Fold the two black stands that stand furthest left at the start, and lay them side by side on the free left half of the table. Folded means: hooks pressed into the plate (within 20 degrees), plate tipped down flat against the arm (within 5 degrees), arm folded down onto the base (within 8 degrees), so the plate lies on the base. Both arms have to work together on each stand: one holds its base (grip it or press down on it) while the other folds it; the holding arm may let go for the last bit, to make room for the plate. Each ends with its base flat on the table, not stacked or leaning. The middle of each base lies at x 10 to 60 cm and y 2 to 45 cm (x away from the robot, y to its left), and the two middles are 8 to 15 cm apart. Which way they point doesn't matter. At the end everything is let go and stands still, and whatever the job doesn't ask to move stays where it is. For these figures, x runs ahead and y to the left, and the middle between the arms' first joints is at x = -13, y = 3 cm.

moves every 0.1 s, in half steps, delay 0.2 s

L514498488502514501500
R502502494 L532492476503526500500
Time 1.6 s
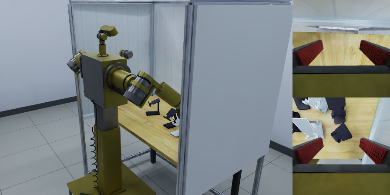C520 R576660619499600499559500420084e566632577 L449684796501600501579498561084e428654752

R502502494 L553490457504544501500
R501502496 L568488444506560502500
L577486435506566502500
L586484429506572502500e514492495
L586484429506574499500e512490507
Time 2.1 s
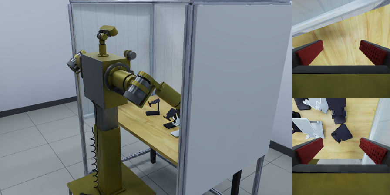C520 R576660619499600499559500419084e566632577 L462682784500600504598499520084e431653748

L582484431507574500500
L584482430508572499500
L586482429507572498500
L586484429505572496500e519470529
L586482429506572495500e518464540
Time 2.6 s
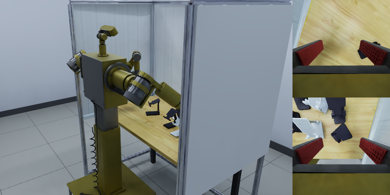C520 R576660618499600499559500419084e566632577 L482680766504600507590500457084e435650747

L583482434506574495500
L584482430505572494500
L579482436505564494500
L571484440504560495500e522442534
L553486457504544495500e515446543
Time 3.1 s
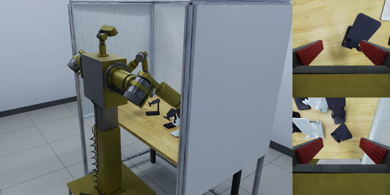C520 R576660618499600499559500419084e566632577 L505676746513599505542499409084e440641751

L535488479504526495500
L517494490501512498500
L507494498e501490508
L506496499e501492508
L503496502
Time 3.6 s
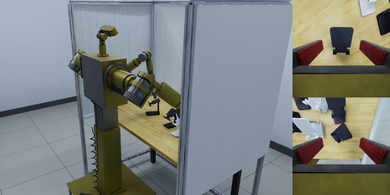C520 R576660618499600499559500419084e566632577 L515674737516599501514499401084e444632756

L503496500
L504496501
hold
hold
hold
hold
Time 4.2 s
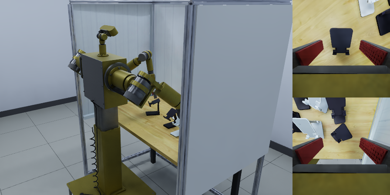C520 R576660618499600499559500419084e566632577 L515674738516599502514499401084e443632758

L506516502501502498500
L510532503
L509544501e488504523
L509548501e488504526
L504542508
L505534504
L502518501
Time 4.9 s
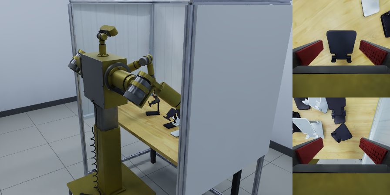C520 R576660618499600499559500419084e566632577 L518684738518598502513500401084e442633760

L500506500
hold
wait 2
L500500500500502500492
L500498500500502500492
L500498500500500500485
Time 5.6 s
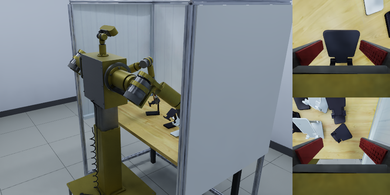C520 R576660618499600499559500419084e566632577 L518686738517598502512500401083e441634760

L500500500500500500485
L500500500500500500485
L500500500500500500485
L500500500500500500492
R493500520498512503500 L499482502500500500492
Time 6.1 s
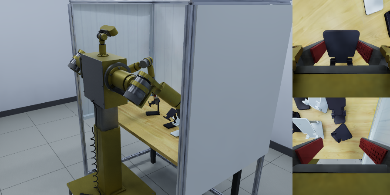C520 R576660618499600499559500419084e566632578 L518686738517598502512500401067e441634760

R486500537495522506500 L500464500500500500492
R472502562495532511500e507474535 L499462502500474500490
R464502580494544515500e508466540 L497464498500450500490
R463500582494548515500 L494482495500442500490e513486485
R461500588497550518500 L494496495501436498490e509490487
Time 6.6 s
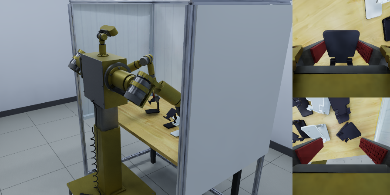C520 R570661630491599496535499406084e566629585 L517680738516599505531500405067e443631758

R458500591499550519500e493480544 L493500500501434498490
R457502593499550519500e493482537 L492500497500434500490
R462502586501550518500 L491500491500434500490
R457500593504552518500 L492500494500434500490e514482481
R458502591504552518500 L492500494498434499490e514470495
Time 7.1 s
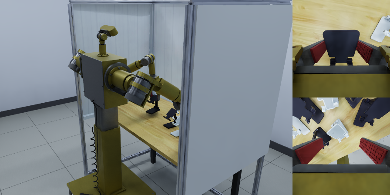C520 R559661655473596504486500401084e563626598 L515679738510598515583500445067e447629752

R457502593507550518500 L493496500500434500490
R460502589510550517500 L491498499500434500490
R460502589511552515500 L491500499502432501490
R463502584511548513500 L493498500502434501490
R463502582513544512500 L490498500500434500490
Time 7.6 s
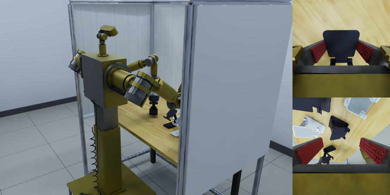C520 R548661680465590527439500421084e555632606 L512679737498599517600501508067e450622749

R472502559510532510500 L493502500500436500490
R477502538505520506500 L493508500500438500490
R489502519503510502500e501506491 L496522502500466500490
R498502503e513496485 L497538500500492500490
R502502497 L497534500
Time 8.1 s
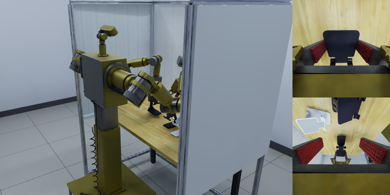C520 R542661694468584543419500441084e548640609 L511681736490599514581501558067e452614750

L498524499
L500512500
hold
hold
hold
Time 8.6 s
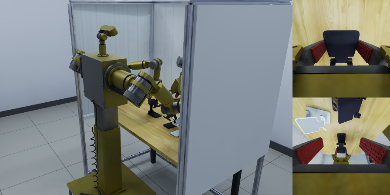C520 R542662694469584543419500441084e549641607 L511686736489598514581501559067e452617750

R493510510 L500500500500500500517
R485522521 L500500500500500500517
R475534531 L491500513492500494514
R469544539498500499500 L480500527484500488506
R465548544e492506507 L468500544476500482500e436586577
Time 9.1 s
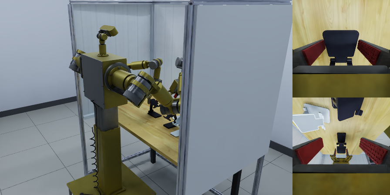C520 R539665698469584544419501441084e547642608 L510686737492599512581500559081e448620754

R463546544e496502505 L459502557469500478500e415598582
R470548538 L467506542473498483500
R469546539 L477504535483498490500
R475534531497498500500 L489502519492500494500
R482524521e506490505 L495502506e495514494
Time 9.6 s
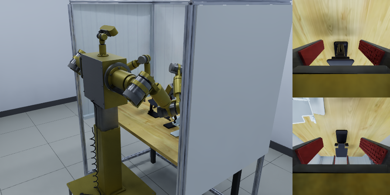C520 R531678710469585543419501441084e544644611 L502686748506599490581501559082e434636770

R491510509e514492495 Le502508487
hold
hold
hold
hold
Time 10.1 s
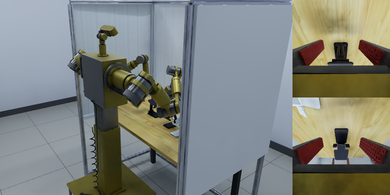C520 R528681713469585542420500441084e544644612 L502687749508599488581501559082e431640770

hold
L502502494496500499500e498506496
L506510482485502494500e489524492
L510518470471506489500e473546486
L509524467463506483500e462562477
L509526474459502478500e452570470
L507526488459498475500e446572463
L503528502464492474500e445568460
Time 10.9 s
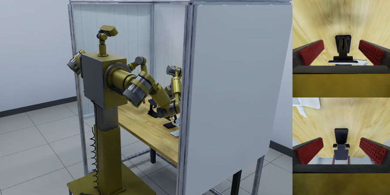C520 R528681713469585542420500441084e544644612 L504691743519591462584504554082e424650766

L499530514475490477500e448556462
L493530520482490484500e458542469
L492516514490494490500e474524481
L495506506495496496500e489510492
hold
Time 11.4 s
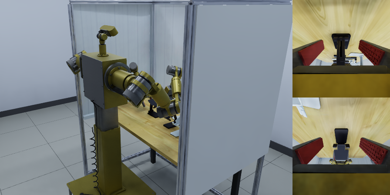C520 R528681713469585542420500441084e544644612 L504697746538575446581501559082e413663758

hold
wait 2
L507512490497500498500
L511522481492500494500
L514532473489500492500
L518538469487500491500e472516497
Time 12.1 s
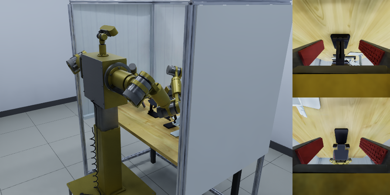C520 R528681713469585542420500441084e544644612 L506699744541572444581500559082e411665756

L517532470491500496500e478512503
L512528477496500499500
L514518478
L511512481
L507506490e496500509
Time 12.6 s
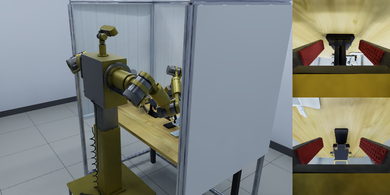C520 R528681713469585542420500441084e544644612 L510707737545565439580501560082e408668755

L502502497e492500514
hold
hold
hold
hold
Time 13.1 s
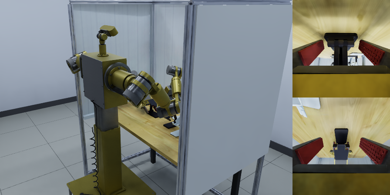C520 R528681713469585542420500441084e544644612 L512707735545565439580500559082e407668755

R494512508500500500492 L497502500501500498492
R489524515500500500492 L496502499501502498492
R485530517500500500485 L496502499500502500485
R485530517501500498485e505500496 L499500502502500501485
R484524518500500500485e510492497 L500500500500500500485e491498516
R488522516498500499485 L501500498500500500485e489498519
R485506521498500499487 L499502502502500501492
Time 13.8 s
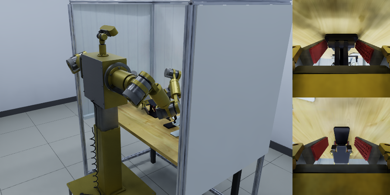C520 R525688717469585542419500441058e543644613 L511707735545565439581500559068e407668755

R482494521500500500492 L500500500500500500492
R483488523e509478511 L500500500500500500492
R483492523e513474512
R485496521
R483498523
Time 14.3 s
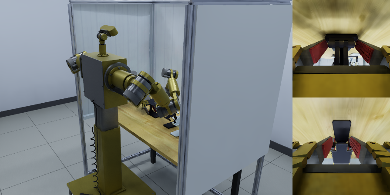C520 R521687723470585543419501441045e542642616 L511708735544566439581500559068e406668757

R485516521 Le492498514
R487536518502500501500 Le492498514
R487542515e498506496
R485542517e497502500
R485538521
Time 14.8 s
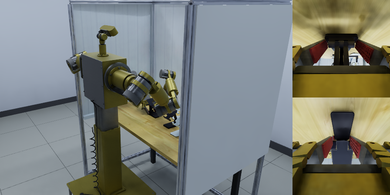C520 R517692728469585543419501441045e541640619 L511708735544566439581500559068e405668759

R477532528
R477522525
R480514525
R489506515
R496500502
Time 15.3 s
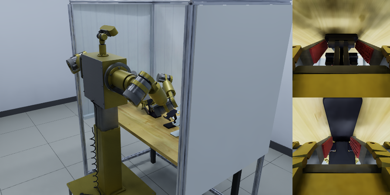C520 R512701735469585543419500441045e537640622 L511708735544566439581500559068e405668759

hold
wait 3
R500480500500500500492
R500458500500500500492
R502432501502500501485
R502418501502500501485
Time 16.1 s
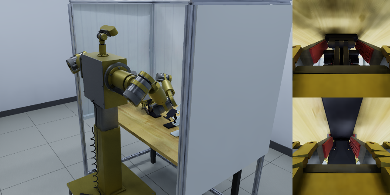C520 R511697735469585543419500441036e537637625 L511708735544566439581500559068e405668759

R491418516501500498485
R480424530501500498485
R467440545500500500488e491432543
R460456555500500500490e481428546
R467490548501498498495
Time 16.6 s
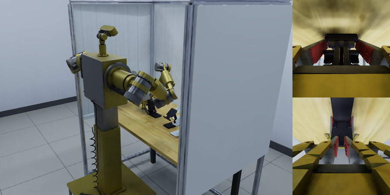C520 R507677741469585543419500442005e537627630 L511708735544566439581500559068e405668759

R469522539
R493540510
R512546484
R526536464
R534520453
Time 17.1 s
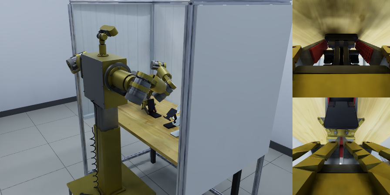C520 R502682748469584543419500441000e536619634 L511708735544566439581500559068e405668759

R536524454e521552461
R533530455e511558461
R527532460
R525530466
R523532472
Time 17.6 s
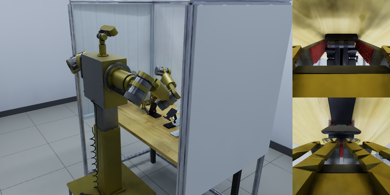C520 R510688736469584543420501441000e542631625 L511708735544566439581500559068e405668759

R520534475e497536478
R514534481e489538485
R506534485
R505530489
R505526494
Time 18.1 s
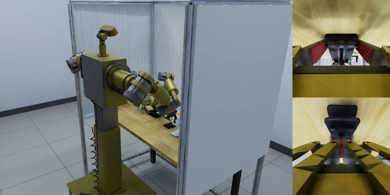C520 R515697730469585543420501441000e543638619 L511708735544566439581500559068e405668759

R502512497
Re492506501
Re492506504
hold
hold
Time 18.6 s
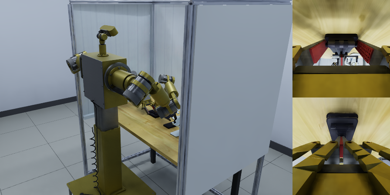C520 R516700729469584543419501441000e542641617 L511708735544566439581500559068e405668759

hold
R502478497500500500540 L500500500500500500516
R505456494500500500540 L500500500500500500516
R512430484498512499540 L491486513503500502513
R520410473497522498540 L481472526508500506505
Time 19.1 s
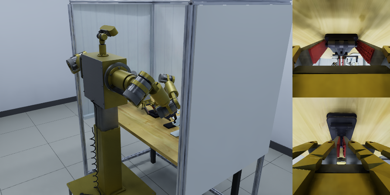C520 R516696729469585543420501441026e543640617 L511708735544566439581500559078e405667760

R529404454495540496540 L468462531513500509500
R536404440494560495532e507508488 L456456530515500511500
R541440431494568495516e489524492 L442470498509500504500
R541470426492572497505 L432486465
R538488424490574500500 L425496453
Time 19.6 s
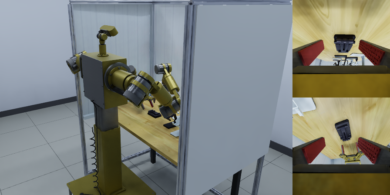C520 R525673715492588547401500484081e546639614 L501698740540574446581500559082e402667762

R541496423490574500500 L427498451
R539504422490574503500e459528515 L444498462
R541506423492574504500e455528517 L460498473
R534510430492568507500 L481500486
R531512434492562507500 L495502496
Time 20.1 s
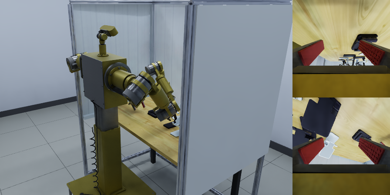C520 R536673695519592534413501549081e540645616 L485698730540574446581500559082e391674757

R523510452496546505500
R515508469498530503500
R506504485499514502500
Le506502492
Le506502492
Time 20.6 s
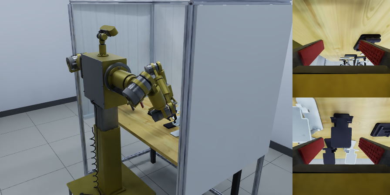C520 R543676681527594519443500582081e534649617 L483698729540574446581500559082e390674756

hold
hold
hold
R505518504
R509534509500502500500
R511542508
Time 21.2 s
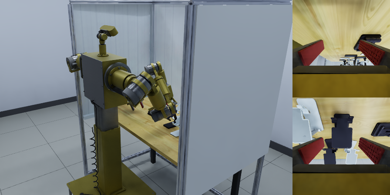C520 R543677682527594519443500582081e534649616 L483698729539574446581500559082e390675755

R512544507
R512540504
R509532504
R506518502
R501506498
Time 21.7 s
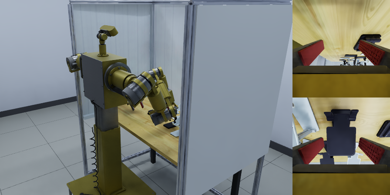C520 R546687684527594519444499583081e535653613 L483698729539574446581500559082e390675755

hold
hold
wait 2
R500500500500502500492
R500498500499502502492
R500498500500500500485
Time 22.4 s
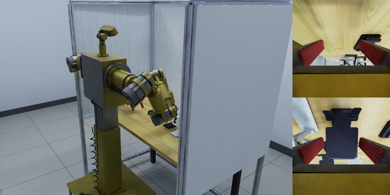C520 R547688684527594519444500583081e535653612 L483698729539574446581500559082e390675755

R499500502502500501485
R500500500500500500485
R500500500500500500485
R500500500500500500492
R500500500500500500492
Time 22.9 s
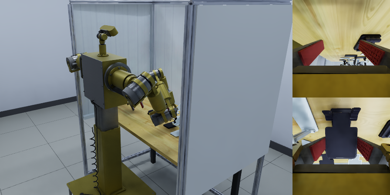C520 R546688684527594519444500583067e535653612 L483698729539574446581500559082e390675755

R500480500500500500492
R500460500
R462460507502474501490
R425468512502450501490
R406484513500438500490
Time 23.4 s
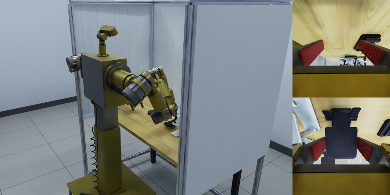C520 R543682684525595521437500578067e535651614 L483698729539574446581500559082e390675755

R396496513500432500490
R399500523500430500490
R406500530500428500490
R414500546500430500490e487490521
R422500559500430500490e486484529
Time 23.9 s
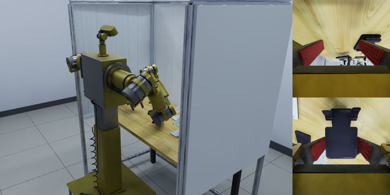C520 R516680690507595532403500523067e534649617 L483698729539574446581500559082e390675755

R427498573500430500490
R440498582500432500490
R444498583500434500490
R448502581500436500490
R471522550500466500490
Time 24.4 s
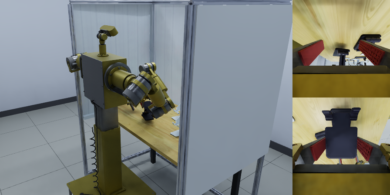C520 R497681709486595529411501455067e533642625 L483698729539574446581500559082e390675755

R493542517500490500490
R498536503
R500524500
R500512500
R501504498
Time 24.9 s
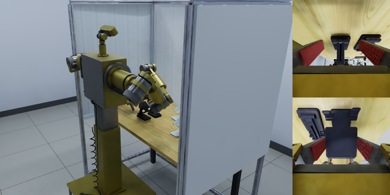C520 R492687716481594527420500441067e531637629 L483698729539574446581500559082e390675755

hold
hold
hold
hold
R500500500500500500517 L508516486494500495500
R500500500500500500517 L516532475487498491500
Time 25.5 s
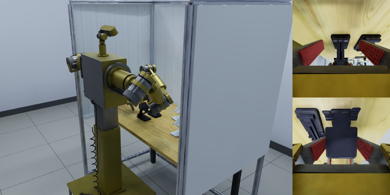C520 R492688716481594526419500441067e531639628 L483698729539574446581500559082e389675754

R512500484503500502514 L516540467486498492500
R525500466508500506506 L519540464488498493500
R539502447513500509500 L518530469494498495500
R550504432515500513500 L514520473
R554506430515500513500 L509508487
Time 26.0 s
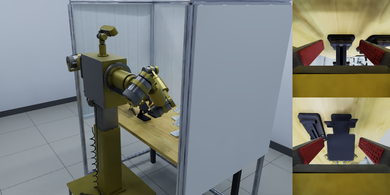C520 R497687710477592532420501440081e535645619 L488707722545566440580500560082e385678747

R554506430515500513500e511564397 L502502497
R541504443510502510500e496552420 L501500498
R526504462507502508500
R516500482
R506502495
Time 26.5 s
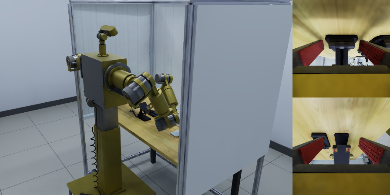C520 R508688695468585542420500440081e541657598 L489708720545566440580500560082e385678745

hold
hold
R491512509500500500492 L500498500500500503492
R485524517503500500492 L500496500500500503492
R481528519502500501485 L502496501500502500485
R480530520502500501485 L500500500500500500485
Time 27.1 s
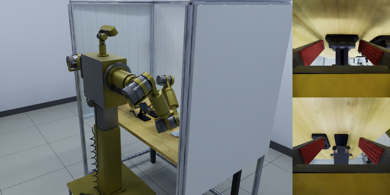C520 R508690696467583544420500440074e540659595 L489708720545566440580501560074e385678746

R480516525502500501485 L500500500499500502485
R479502522500500500485e471508526 L498500499499500502485
R482488521500500500490e475504531 L500502500500500500492
R482482521502500501495 L500500500500500500492
R483482523 L500500500500500500492
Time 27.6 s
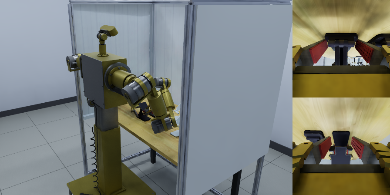C520 R502693701466583545420500440046e535661599 L490707719545566439580500560068e386678746

R483484523
R481500526
R479514529
R478528526
R478536526
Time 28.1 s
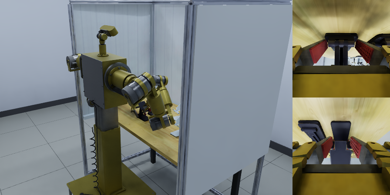C520 R498692708467583545420501440045e532660605 L490707719545566439580500560068e386678746

R477532528
R474526533
R476516532
R475508531
R485502517
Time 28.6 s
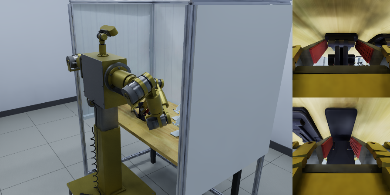C520 R492699716467583545420500440045e527661608 L490707719545566439580500560068e386678746

R498500503
R502500501
hold
R506480492500500500492
R512462484500500500492
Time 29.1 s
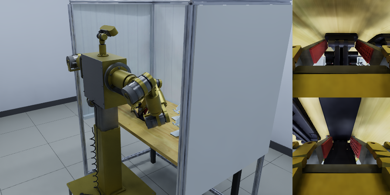C520 R490700718467583545420500440045e526659611 L490707719545566439580500560068e386678746

R518440479500500500485
R523426472500500500485
R509418491501500498485
R493420512500500500485
R478428533500500500488e516444549
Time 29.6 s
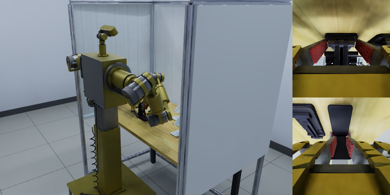C520 R494684713467583545420500441019e530655614 L490707719545566439580500560068e386678746

R467444548501500498490e513440549
R470482545501498498494
R472512539
R483538520
R495552504e506516482
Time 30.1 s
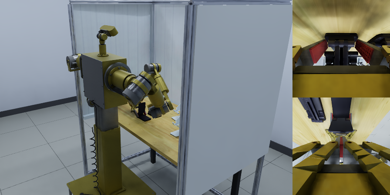C520 R487674723467583545420500440000e531646622 L490707719545566439580500560068e386678746

R508558489e514524468
R518558476
R521546471
R525534466
R522532469
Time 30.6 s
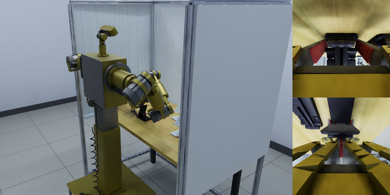C520 R489688720467583545420500440000e532651616 L490707719545566439580500560068e386678746

R518534476
R514536481e484530474
R511536485e478532479
R504530491
R502524494
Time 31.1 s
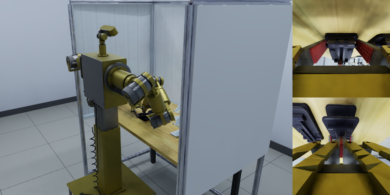C520 R493697714467583545420501439000e532657609 L490707719545566439580500560068e386678746

R502512497
hold
hold
hold
R502486497500500500540 L500500500500500500516
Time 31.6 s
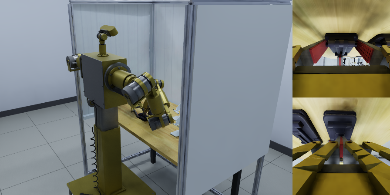C520 R493700714466583545420500440000e531659607 L490707719545566439580500560068e386678746

R505472494500500500540 L500500500500500500516
R508450493500500500540 L493488510503500502513
R510434490500500500540 L486476519506500505505
R510432490502500501540e507482518 L480464527510500507500
R509434491502500501532e507482518 L475456534511500508500
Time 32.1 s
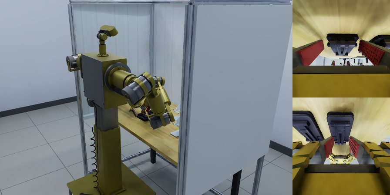C520 R495691711467583544420500440050e533657609 L488705721543568441580501560082e387677748

R505450496501502498516 L483462530511500505500
R505466496501500498505 L489472522508500503500
R501484498 L495488511
R500496500 L500498503
hold
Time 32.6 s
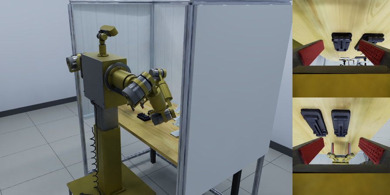C520 R497679710467583545420501440081e535653612 L484697727539574446580501560082e391675753

hold
hold
hold
hold
hold
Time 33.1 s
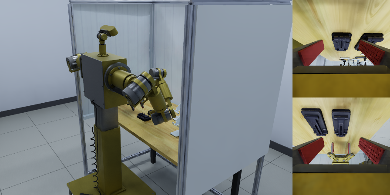C520 R497679710467583545420501440081e535653612 L484697727539574446580501560082e391675754

hold
hold
hold
hold
hold
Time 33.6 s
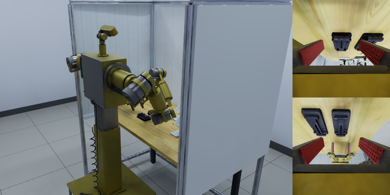C520 R497679710467583545420501440081e535653612 L484697727539574446580501560082e391675754

hold
hold
hold
hold
hold
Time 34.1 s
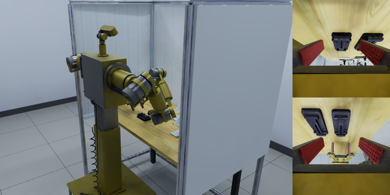C520 R497679710467583545420501440081e535653612 L484697727539574446580501560082e391675754

done
